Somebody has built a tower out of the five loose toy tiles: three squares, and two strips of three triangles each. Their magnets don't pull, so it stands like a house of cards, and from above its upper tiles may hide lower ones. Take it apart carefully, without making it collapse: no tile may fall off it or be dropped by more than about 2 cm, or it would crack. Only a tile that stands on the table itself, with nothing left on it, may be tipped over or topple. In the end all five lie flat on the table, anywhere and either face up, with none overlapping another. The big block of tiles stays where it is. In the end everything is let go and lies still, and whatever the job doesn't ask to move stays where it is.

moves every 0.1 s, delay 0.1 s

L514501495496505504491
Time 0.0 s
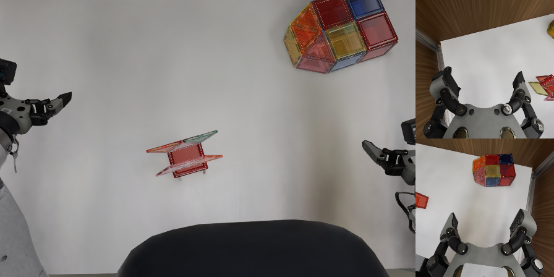C578 R588705296475556579595500530121e580696175 L419702319522557579597498474121e433698203

L529502490492511508491
L536499490491514509487
L535499490491513509491e467493502
L535499491491513510487e461490504
L535503488490514511491
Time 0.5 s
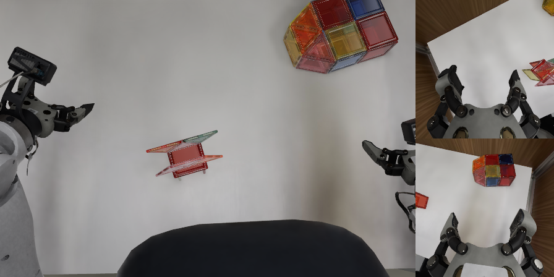C578 R588705296475556579595500530121e580696175 L433703313527571565590505457103e424696205

L536501489491514510487
L536500490492514509491e438469519
L532503489491514511487e437459528
L531504488490514512491
L531504489490514511487
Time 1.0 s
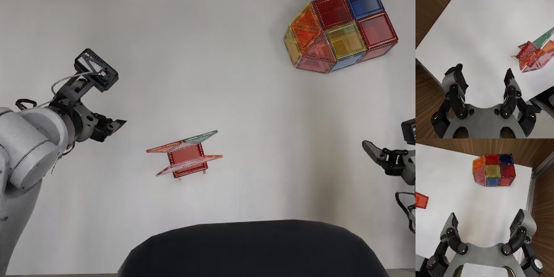C578 R588705296475556579595500530121e580696175 L452705306527586544576510435083e402683216

L532503490491514510491
L531503491491514511487e485452552
L530504491491513511491e495452554
L529504492492513511486
L530504492492513511491
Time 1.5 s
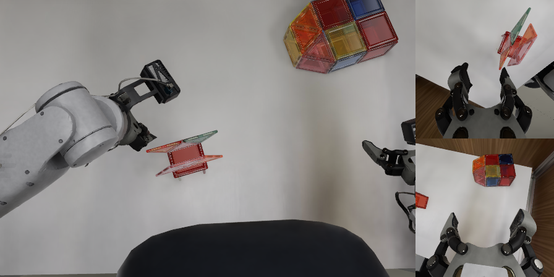C578 R588705296475556579595500530121e580696175 L469708299518596522556508417063e394662240

L519502496496508506495e511470531
L514502499497507506491
L516505496494507507491
L521505494494508505495
L510503498497505504500
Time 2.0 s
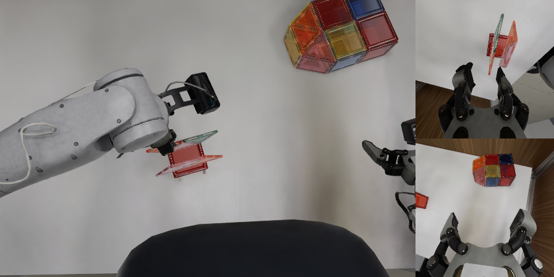C578 R588705296475556579595500530121e580696175 L480710295509599509541504409049e403650256

L507504499498504503492e510484513
L508506499497504503492e511483513
L506506499498504504495
L505505499498503503500
L505504499498503502500
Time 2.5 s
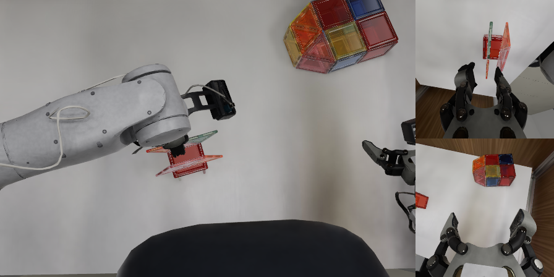C578 R588705296475556579595500530121e580696175 L484713294504600503534502406041e409644262

L505504499498503502500e509482510
L505504498498503502500e510477511
L502503502499502503500
L502502501
hold
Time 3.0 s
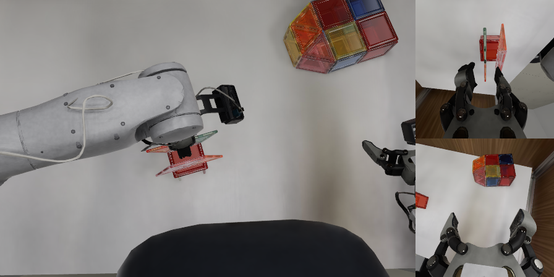C578 R588705296475556579595500530121e580696175 L487715293501600500530499405041e413639266

Le502490503
Le502490503
L499499502
hold
hold
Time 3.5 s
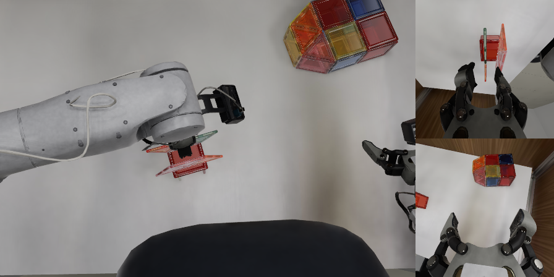C578 R588705296475556579595500530121e580696175 L487715293500600500529500404041e414638266

hold
hold
hold
hold
hold
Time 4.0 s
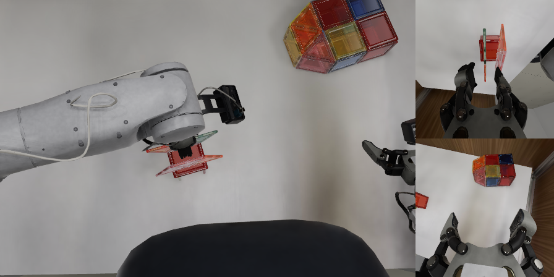C578 R588705296475556579595500530121e580696175 L487715293500600499530499404041e414637266

hold
L500507500500501500494
L500515500500501500494
L499520498500500501492
L499521498500500501495e506493504
L500516498499501500493e506488505
L496510501500501501495
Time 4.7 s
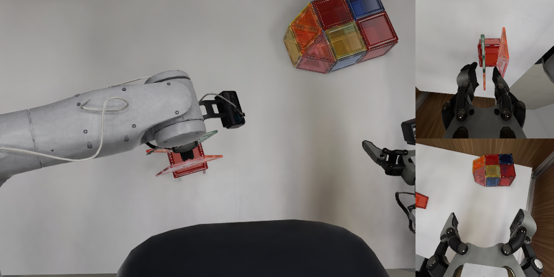C578 R588705296475556579595500530121e580696175 L487723292501600499529499404030e415638267

L498505501500500501471
L500502500500500500473
L500501499500500500486
L500501499500500500495
L500501499500501500495
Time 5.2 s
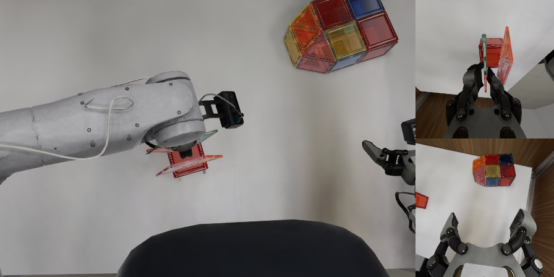C578 R588705296475556579595500530121e580696175 L487725293500600500529500404006e416636268

L499501499500501500495
L499496499
L500490499
L501486500e501483502
L501484501e501479502
L499484502
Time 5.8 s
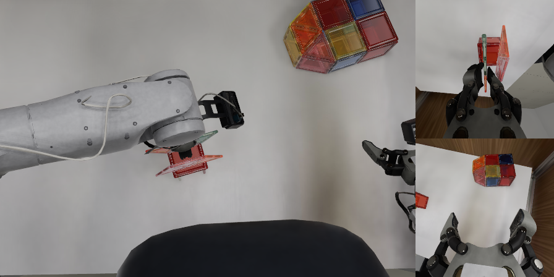C578 R588705296475556579595500530121e580696175 L487721292500600499529499404006e416633268

L500484501
L500490501
L501496502e502492501
Le502494501
L500498501
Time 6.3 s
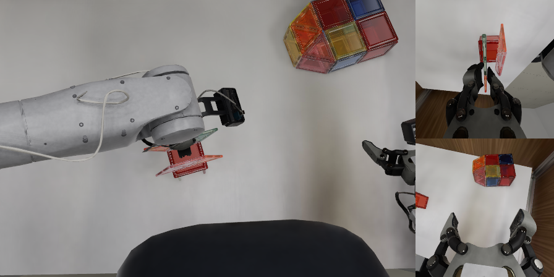C578 R588705296475556579595500530121e581696175 L487717292500600499528499404006e415628268

hold
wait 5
R485500498498494496493 L486500504505500502494
R470500495496487491493 L471500509511501503494
R467498495496486491489 L464502510510501503495
R472498497497489492493 L464502508508501503494
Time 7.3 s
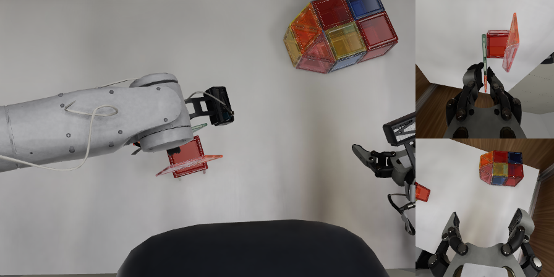C578 R581706295471561574592495540113e584696176 L480717296498599510527510404006e411626266

R474498497497490493500 L464502509508501502494
R474498497497489494493 L464503508508500502494
R474498497498489493493e528493511 L464505508508500503494
R474498497498490493495e532490513 L465505508508501502494
R474500495497489492492 L465506508507501502494
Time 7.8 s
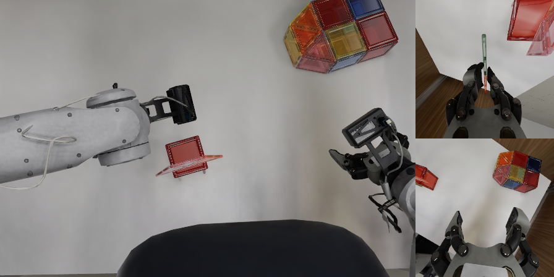C578 R568705293467569564582487556102e593694182 L462718302494596526525527407006e399624258

R474500496497489492493 L464507508507500503494
R474498497497489493500e529490526 L465508508508500503494
R474498497497489493493e533485530 L465510507508500502494
R475500496497489492494 L465511506507500502494
R474499496497489493500 L465513506507500502494
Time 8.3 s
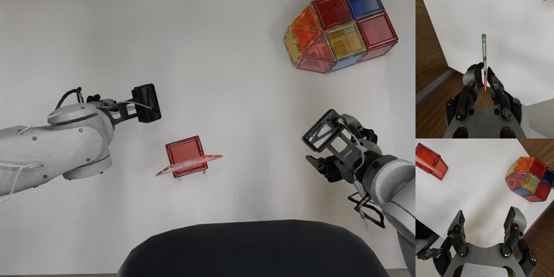C578 R555706291465578553568483571092e606690193 L445721308491591541522542412006e389625249

R474499497498489493493e519487538 L467516506507500502494e486513481
R474499498498489493493e519484541 L467519505507500503494e488514482
R478501497497489492495 L467520505507500503494
R476499498497490493492 L470524504507500503494
R473499498497490494493e508481547 L472528503507500503494
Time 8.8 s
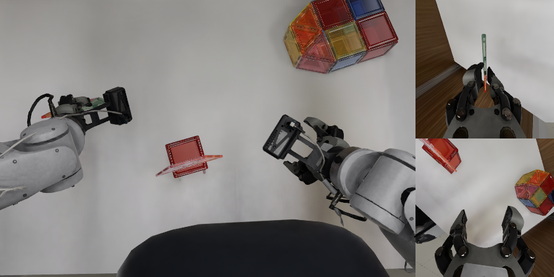C578 R542706289466585541551480584082e612685212 L429728313489583555519556419006e384630241

R475499498498489493500e512471550 L473530502507500502494
R475500498498488490493 L477533501508500503494
R469500497497486490493 L482536500509501504494
R480498501499491493500 L492526496505501503494
R479498502499491493493e489471542 L494519495505501503494e503517499
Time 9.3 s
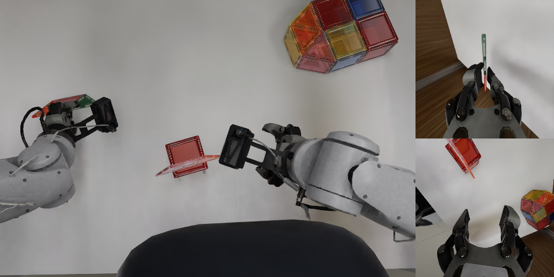C578 R527707287470591528531482593071e613673238 L419742316487572568516570430006e384637241

R470501496496487492493e479465550 L497515500510501503494e505521500
R478498500499491494500 L496514496506500502494
R478498501499491493493 L499512495
R470502496496487491494e465472538 L498508499
R476500499498491494500 L499506499
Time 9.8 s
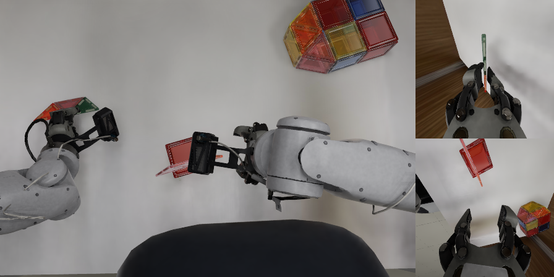C578 R515708285478596516511486598061e604661256 L418747316486564575513577437006e386643242

R476500500499491494493 L499503499499500500514
R470503495496487492493e459477527 L499502499500500500508
R476501497498491494495e469475521 L499501499500500500505
R477502500499491493492 L499506496
R470506496496487491493 L500510492
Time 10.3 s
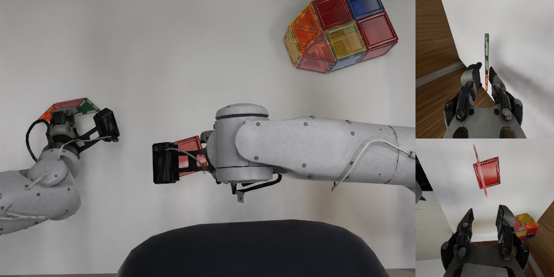C578 R502709284487599508492491599051e588650269 L418748316486564575513577437014e387644242

R476504496497491495500 L500508494
R479508497498491494493e466482509 L500508493499500501508
R476515496496487491493e455481508 L500510492500500501508
R483509499499491493500 L502508486500500500505
R493502500 L502504482
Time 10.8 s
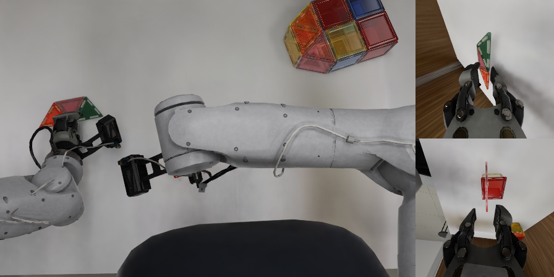C578 R491714282499600500472500596040e570644274 L419752313486564575513577437021e387646242

Re497482502 L504499478
Re498477503 L504497476
R502499504 L504497478
L502498487
Re497477501 L500494494
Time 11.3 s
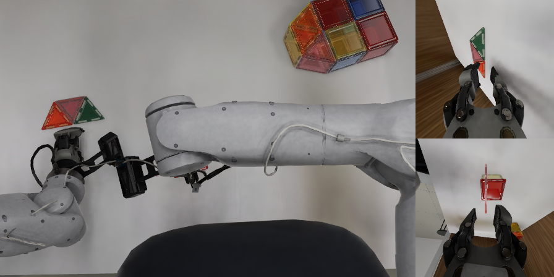C578 R490714282501600500471500596040e567639275 L421751303486564575513577437021e385646240

Re495471501 L499490498
R503499504 L500490498
L500492498
Re495477500 L500494498e495498492
Re494473499 L499494499e496499492
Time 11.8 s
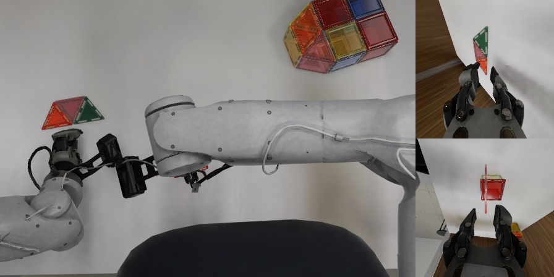C578 R489714282500600500471500596040e565633275 L421747302486564575513577437021e384643238

R502499503 L499495498
L500495498
L500494499
Re495481498 L500496499
Re495482498
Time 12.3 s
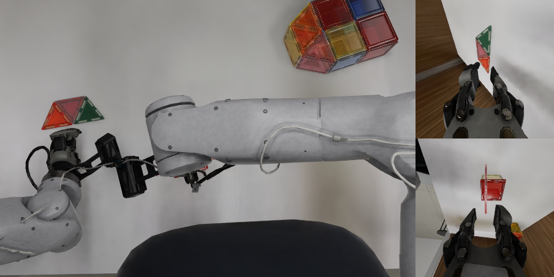C578 R489714282500600500471500596040e564628275 L421744301486564575513576437021e382642236

R501499503
hold
hold
hold
hold
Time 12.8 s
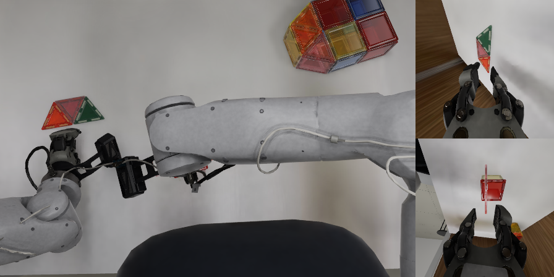C578 R489714282500600500471500596040e563624275 L421744301486564575513576437021e382642235

hold
hold
hold
hold
R501508500499500500495 L496497499492500499520
R502516501499501501495 L492495499484500497520
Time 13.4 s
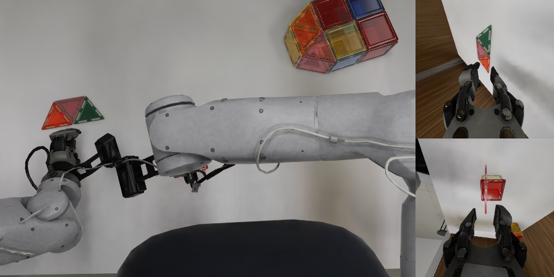C578 R489714282500600500471500596039e563624275 L421744300486567573513574434025e382641235

R503520501500501500492 L490488504483499495531
R503520501500501500494 L490487505483499495521
R501517500500500500492 L490486506484499495531
R501513499499500500495 L488487506484499496521
R500507499499501500471 L492491507492499498512
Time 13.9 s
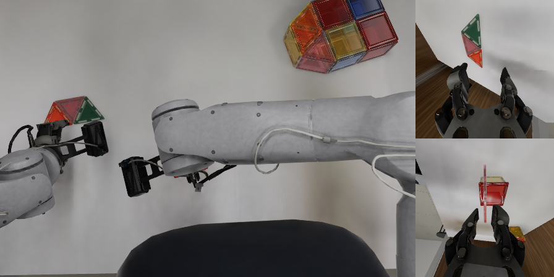C578 R490723283499600499472500596027e562628275 L416741298491589544516545412073e378633230

R501503500500501500473 L496494508
R500501500500500500486
R500501499500500500494
R500501499500500500494
R500501499500500500494
R500495499
R500490499
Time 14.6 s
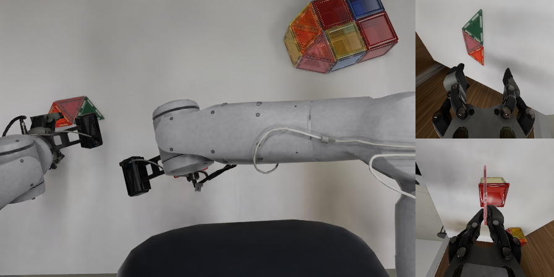C578 R490724283500600499473501596006e562629275 L415740300492591541517542411080e378631230

R500487501
R500487502
R500489501
R499493501
R499494501
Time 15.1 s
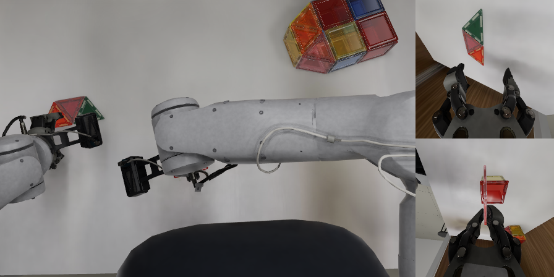C578 R490719283500600499473501596006e563626275 L415740300492591541518542411080e378631230

R500493501e499490499
R500492501e499489499
R501493501
R500493500
R499495500
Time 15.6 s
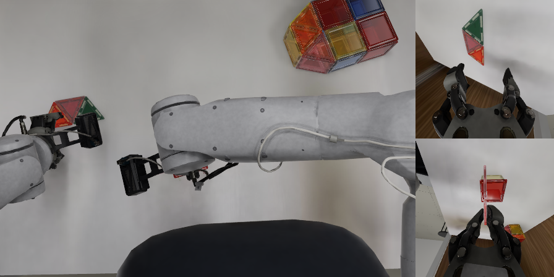C578 R491717283500600499473501596006e563624275 L415740300492591541518542411080e378631230

R499496501
R499498500
R499498500
R499498500
R499498500
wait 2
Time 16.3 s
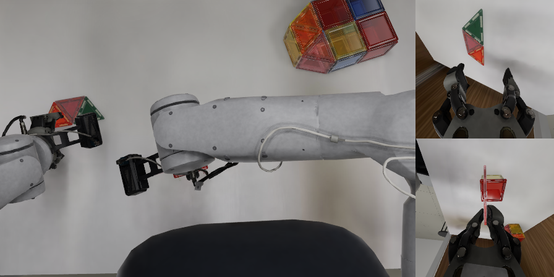C578 R490716283499600499473501596006e564623275 L415740300492591541518542411080e378631230

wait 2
R514500505506500501494 L506492499498500499500
R528500509511501503494 L511483498496499499500
R538502511510501502494 L516481500497499499505
R539502511508501502494 L519484499497500499505
R538502511508502502494e540501494 L520487498497500499500
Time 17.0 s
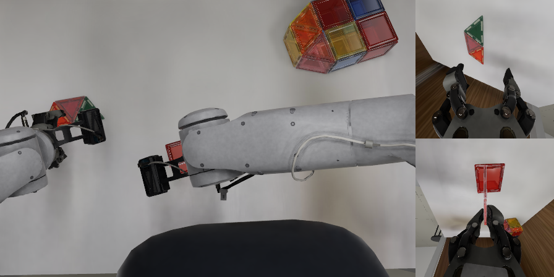C578 R500716286496599512473487595006e573620274 L419734299492593536520537409083e378630230

R524502506505501501494e525504496 L513492500
R523504504504501501494 L515493499498501499500
R530505508507501502494 L521492497497500499500
R538505510508502502494 L527489498497500499500
R524503506504502501494 L517494498
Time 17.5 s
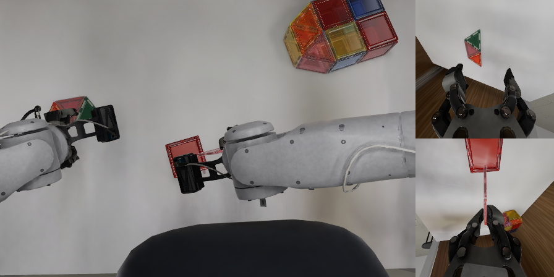C578 R515717290493596525475474593006e588620270 L427730298493595531521532408084e380629234

R524504506504501501494e524507492 L517495499499501499505e503504506
R530506509507501502494e532509487 L522495496497500499505e505505510
R538510507507502502494 L529495495496500498500
R523507503504502501494 L517498497
R523508504504502501494 L517498497498500500500
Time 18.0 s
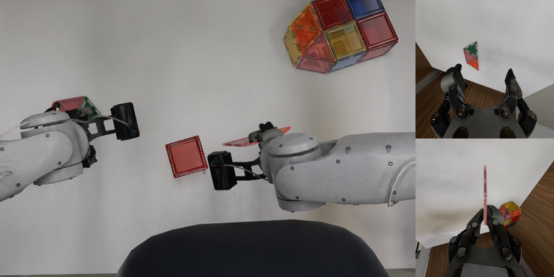C578 R529719294491593536477463590006e602622264 L437727297494596526522527406089e383630240

R529509509507501502494 L522498495497499500500
R538513508507502501494 L528497496497500499500
R523508504504502501494e521510486 L516499497
R522511503504502501494e520513485 L516500498498501499505
R526515506507501502494 L521500496497500499505
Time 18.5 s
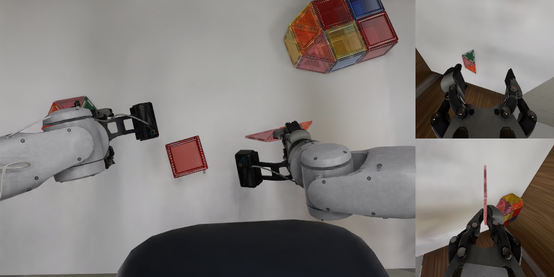C578 R541723298490588547479452585006e612624257 L447725295495597522523523406090e387630246

R534521505506502502494 L527498496497500499500
R522514501503501501494 L516499497
R521518502504502501494 L516500497498500500500
R522523506507501502494 L521501496496499500500
R530531503506502501494 L527500496496500499500
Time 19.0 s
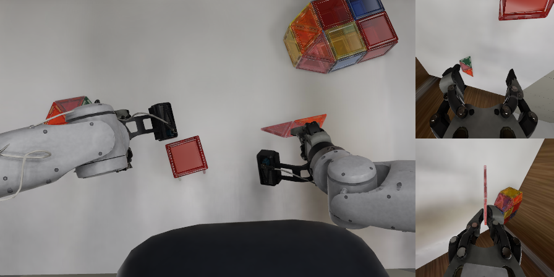C578 R551729301487580558482441578006e619630251 L457725293496598517525518405093e393631252

R524533502508502502494e506525492 L530501496496499499505
R519536500510502502494e501531496 L535502494496499499505
R512528496505502501494 L525502496497500499500
R506520495505501501494 L524503495497500499500
R501515500510500502494 L530505495495499499500
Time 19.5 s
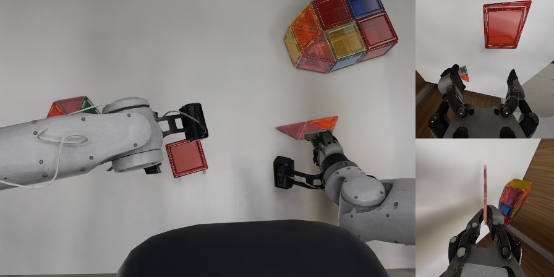C578 R560742303486570570486429569006e621640248 L471725291498599511526511404098e403633260

R502515496506500501494 L524504495496500499500
R501513494 L521506497497499499505
R501509498 L527509495496499499505
R500506499500500500514 L528513494495499499506e526505513
R499503500500500500508 L522515495494499499500e523504511
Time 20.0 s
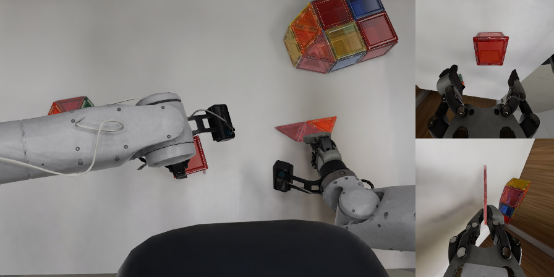C578 R561747302486564575488423563007e619645250 L484728288500600503528503404103e412637266

R500505496500500500509 L510509499497500500500
R502509493 L503503499
R502512490499499499507 L500502498
R503513489499499499505 L500502498
R504509486 L500502498e503493502
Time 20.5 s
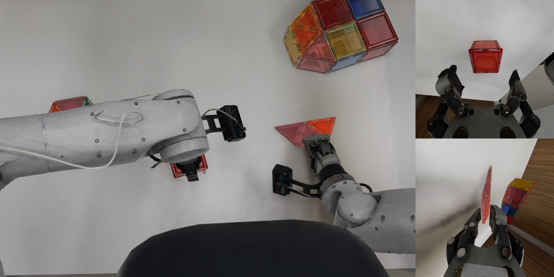C578 R561750300486564575488423563019e618647250 L488730288500600500529500404105e418637268

R505505483 L500502498e504492503
R505500477
R506497475e512502485
R506497477e512501485
R505499487
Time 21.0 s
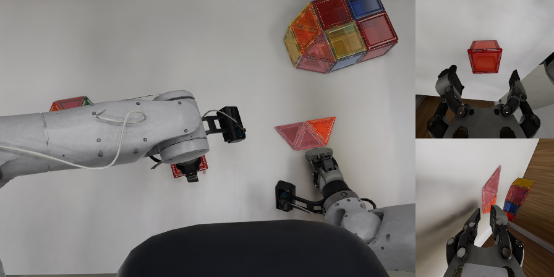C578 R562750291485564575487423563021e620648246 L488731287500600500528500404105e418636268

R502496493
R502491496
R502490497
R502492498 Le503493502
R502494498 Le503493502
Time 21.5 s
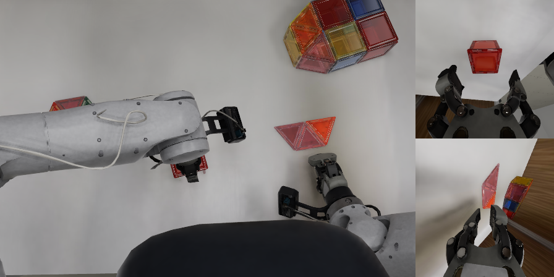C578 R563747289485565575488424563021e623646243 L489731287500600499529499404105e418635269

R502495498
R501495498
R501495498
R501495498
R502497498
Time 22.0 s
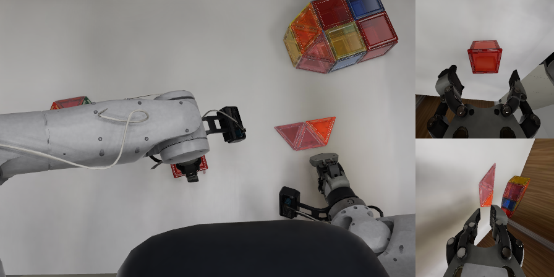C578 R563744288485565575488424563021e624645242 L488731287500600500528500404105e419634269

R502500499
hold
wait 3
L500505500
L499511499
L498514499
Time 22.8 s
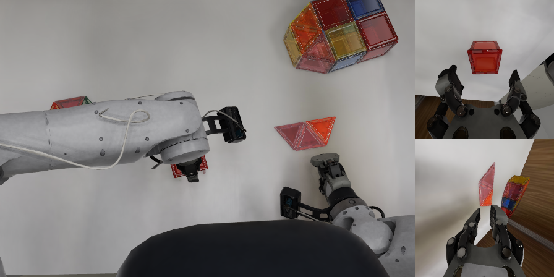C578 R563743288485565575488424563021e625644241 L489732288500600500528500404105e419634269

L498515499
L499514499
L499513498
L500509499501501500500
L500507499
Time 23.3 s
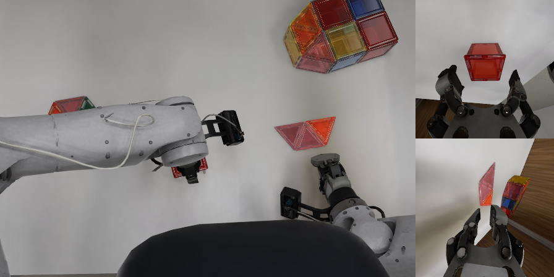C578 R563743288485565575487424563021e625644241 L488738288500600500528500404105e420637269

L500504499500500500460
L500502499499500500460
L500501500500500500472
L500501499500500500489
L500501499500500500489
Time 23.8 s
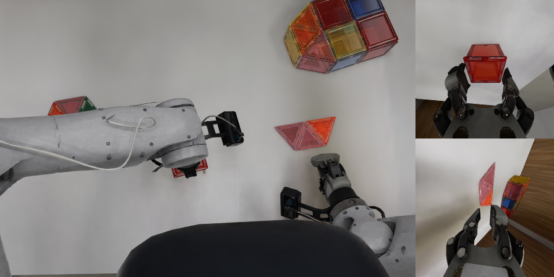C578 R563743288485565575487424563021e625644241 L488739288500600501528501404076e421638269

L500501498499500500489
L500496498
L500491499
L500487501
L500486502
L500486502e494497498
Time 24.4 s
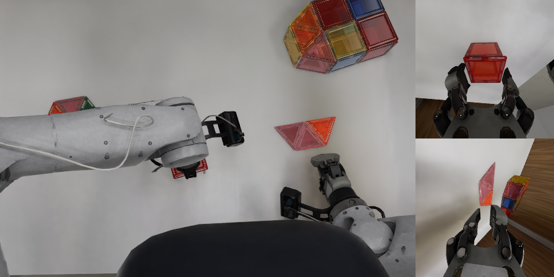C578 R563743288485565575487424563021e625644241 L488736287500600500528500404076e420637269

L500486502e494497498
L501491501
L500496501
L499498502
L499499502
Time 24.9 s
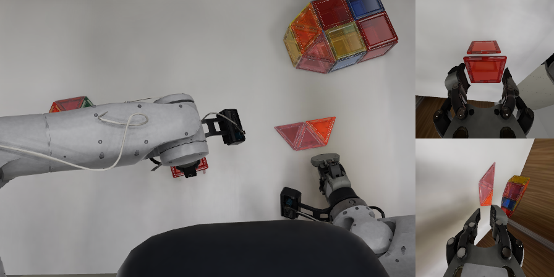C578 R563743288485565575487424563021e625644241 L488732287500600500528500404076e418635268

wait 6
R494486500498506505500 L486500496
R489473500495511510500 L471500491
R490477503498507508500 L479501492
R487483504499506506500 L480501492
R482484501497509508500 L473501490
R476482501497508509500 L467503489
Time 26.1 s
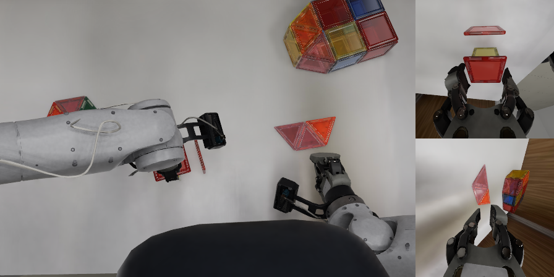C578 R560735288489568573506427568021e626642239 L477732284500600500528500404076e409634264

R475486500497508509496 L468503488
R472487501497508509500 L467504488e471503477
R472489500496507508500e490511510 L469504488e474504477
R472490500496507509500e490514509 L470507486
R472492499496509509500 L469508487
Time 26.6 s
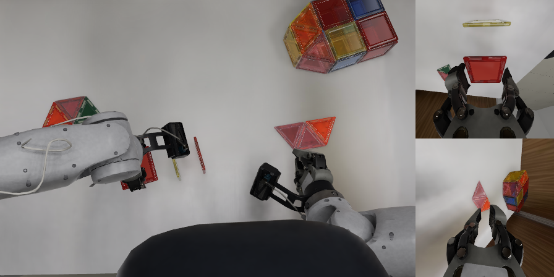C578 R549729289490570570528434570017e622645245 L460734280500600501528501404076e395633254

R472492499497508508500 L469509487
R470493499497507509500 L470511487
R470494499496508509500e486521507 L469514487
R472495500496507508500e487524504 L471514487
R472496499496508509494 L474519488e488508480
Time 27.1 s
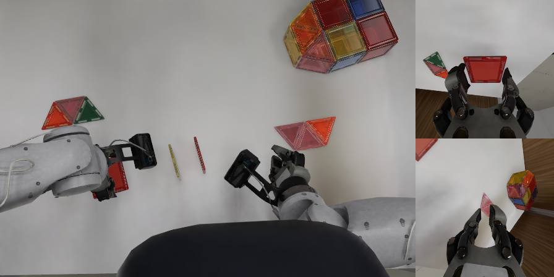C578 R536726289491573567548444568017e615653251 L444739276500600501528501404076e386633243

R472497499496509509494 L476524488e491511483
R471496499497508509500 L477524489
R467497499496509510500e478528502 L483526491
R463497499494511511500e474534499 L487529493
R474499498496508508500 L493519494
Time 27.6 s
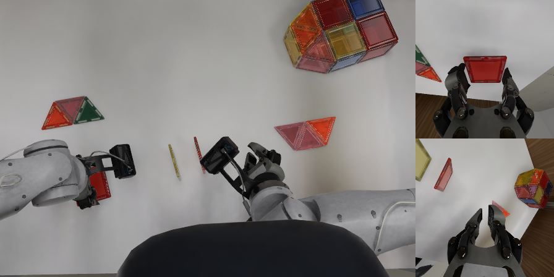C578 R523725289490576564567457561012e605663254 L433750272501600501528501404076e382636237

R473499499497507508500 L497513496
R467500499495511511500 L499513498
R474498499496507508500e481532486 L499510497
R474502496495508508500 L500507497
R467502498494512511500 L501506499
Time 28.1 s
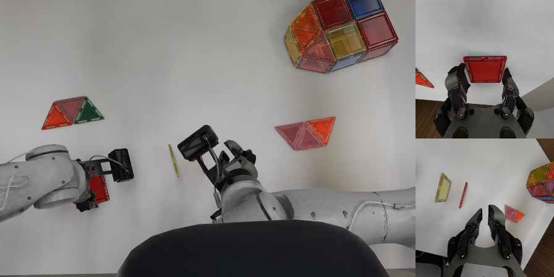C578 R510725289489578561581472552012e595676251 L432756271500600500528500404076e383639238

R474500498496508508500 L500505498
R475503497496509507495 L500503498499500500518
R469504498495512509495 L500502498499500500518
R475503495495509507500 L501501498499500500513
R480507495495508506500 L501495498
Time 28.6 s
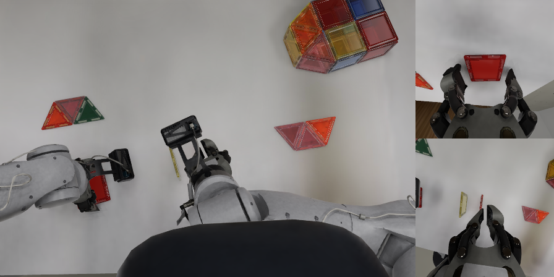C578 R497726290485580558591489539006e582689243 L431757271500600500528500404092e383639239

R481509498495510506500 L501491499
R480510497494509507500 L501489501
R486506497496505505500 L501493500
R493502498499502502500e487511479 L501492500e496500493
R497499500e489511478 L501490499
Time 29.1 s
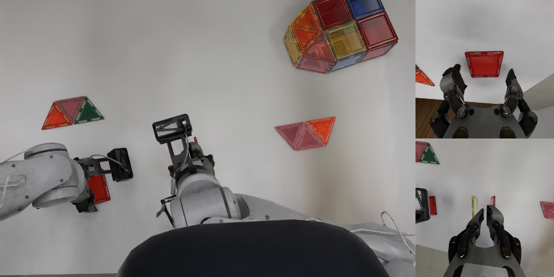C578 R490730290484582556596499529005e572697234 L431754271500600499528499404092e382638238

R498501497 L502491499
L501493499
R499498500e491506483 L501493500
R499498501e488508478 L501493500
R498500497 L501493500
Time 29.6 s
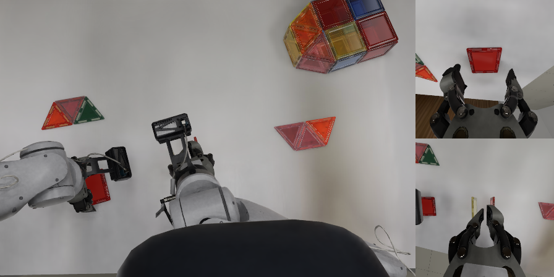C578 R489730290485582556596499529005e569700226 L431750271500600499528499404092e381637235

R500499500 L501494500
Re488506478 L501495500
Re488506478 L501497500
R499502497
hold
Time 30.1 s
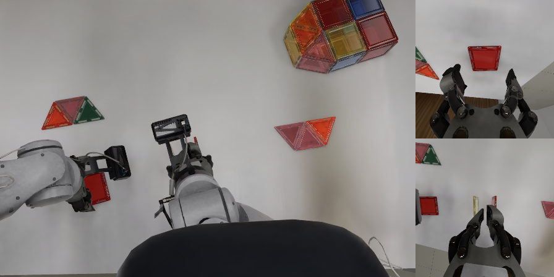C578 R489730289484582555596500528005e565702221 L431748271500600499529499404092e380636235

hold
hold
hold
hold
hold
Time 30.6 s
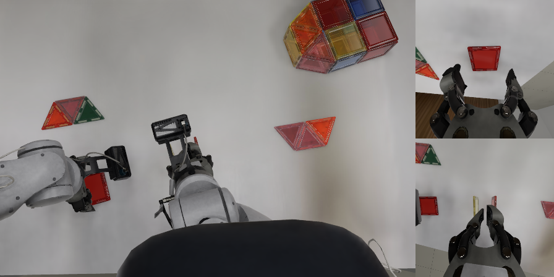C578 R489730289484582555596500528005e565702220 L432748271500600499528499404092e380636235

hold
hold
R498506500
R495512499
R496517497e488504477
R497517496e487504472
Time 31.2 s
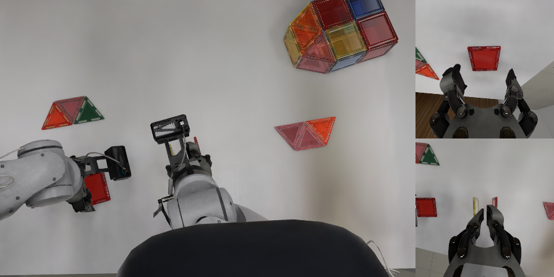C578 R488733290484581556596499528005e564702218 L432748271500600499528499404092e380636235

R499518495497501501494
R500516498498500501494
R500509499500500500520e494501487
R501504499500500499520e491501486
R499501497499501501535
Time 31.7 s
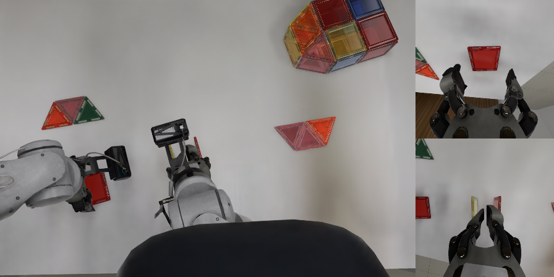C578 R488739289484582556596499529011e560703210 L432748271500600499528499404092e380636235

R500500499499501501523
R500499500500500500534
R499499500500500500524
R499493500500500500519e492500492
R499487500500500500508e490499491
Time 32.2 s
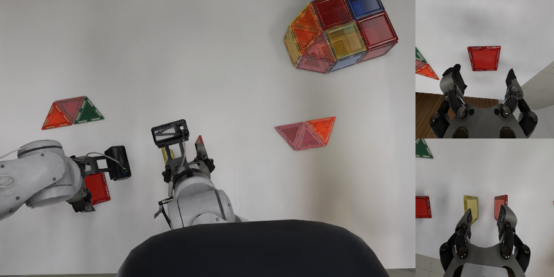C578 R488739289484582555596499528061e558703208 L432748271500600499528499404092e380636235

R499485499499500501510
R500484499500500501507
R500483501501500500510
R499482501500500500507e487498493
R498488501500500501505e488498491
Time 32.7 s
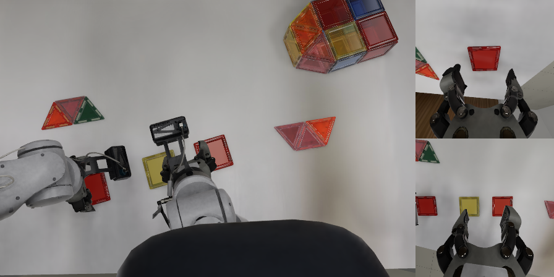C578 R488731289484582555596499528076e555703206 L432748271500600499528499404092e380636235

R499497499
hold
hold
hold
R512492497500500500510 L497486499500500500508
R523484494500500500510 L493472499500500500508
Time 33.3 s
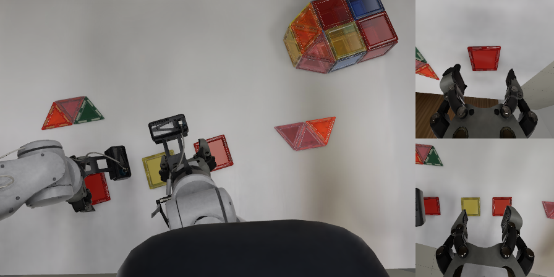C578 R488729289483582555596500528081e553703204 L431747271500600499528499404094e380635234

R532485494500500499517e509501479 L489471502501500500511
R535489494500500499512e511500476 L486476502501500500507
R535491491499502501507 L485479501
R525494494 L490486502
R525496494500500499511 L489487502501499500508
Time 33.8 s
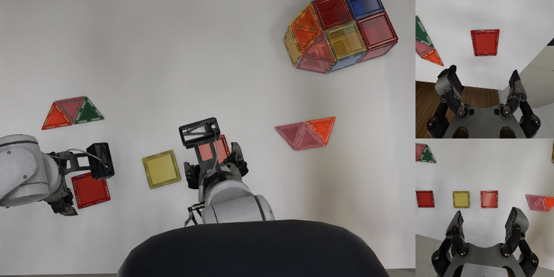C578 R503722285483582555596501528099e559703196 L425734271500600499528499404106e376630224

R531494493500500499510e512498481 L485484500501500500508
R533493493500500499506e508496476 L483484500501500500505
R525496493 L487488501
R520498495500501500511 L488490501500499500507
R518498496500500500511e498496482 L489491500500499500507
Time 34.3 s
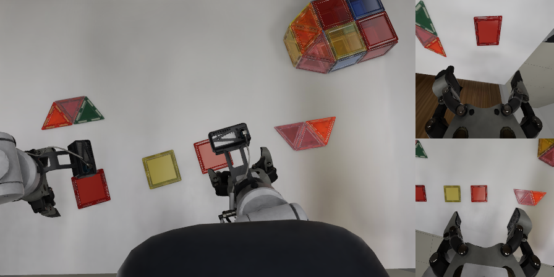C578 R515719282484582555596500528111e563702189 L418728271500600499528499404115e373628217

R516498496500500500507e492495481 L489492501
R512499496 L491494501
R509499497 L493495501
R508499498e490496489 L494496501
R507499498e486495487 L495497501
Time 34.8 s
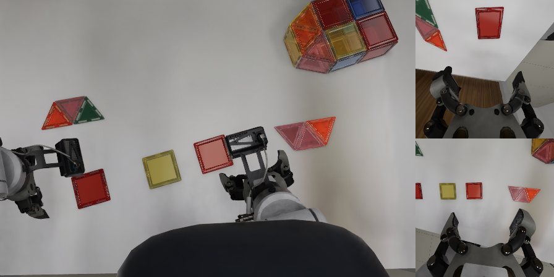C578 R522718280484582556596500529119e563700182 L414724271500600499528499404120e373627213

R506499498 L495497501
R506499499 L495497500
R506499499e488496491 L494498501
R505500498e484494489 L495498501
R502500498 L497499501
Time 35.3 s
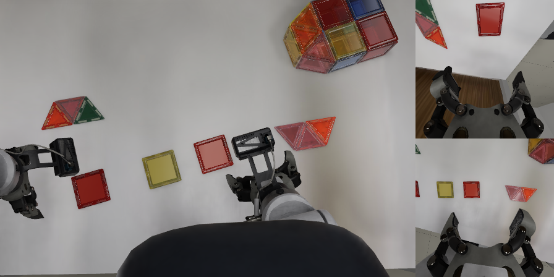C578 R525717280484582556596500529119e558699178 L412723271500600499528499404120e372627211

hold
hold
hold
hold
hold
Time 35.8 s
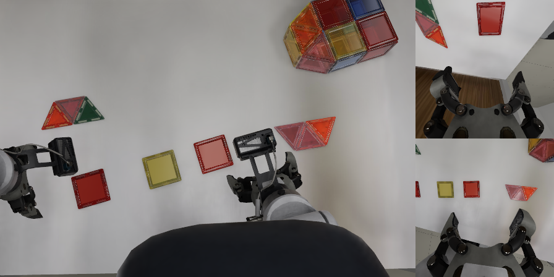C578 R525717279484582555596500528119e556698176 L412722271500600499528499404120e372627210

hold
hold
hold
hold
hold
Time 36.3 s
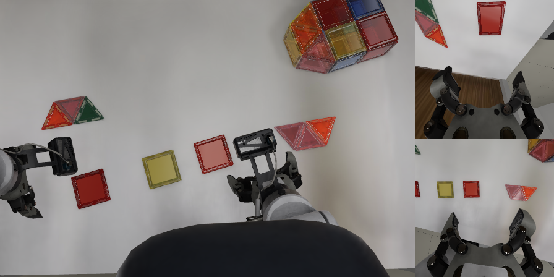C578 R525717279484582555596500528119e556698176 L412723271500600499528499404120e372627210

hold
hold
hold
hold
hold
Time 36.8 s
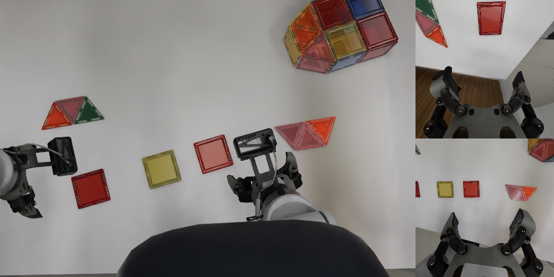C578 R525717279484582555596500528119e556698176 L412723271500600499528499404120e372627210

done
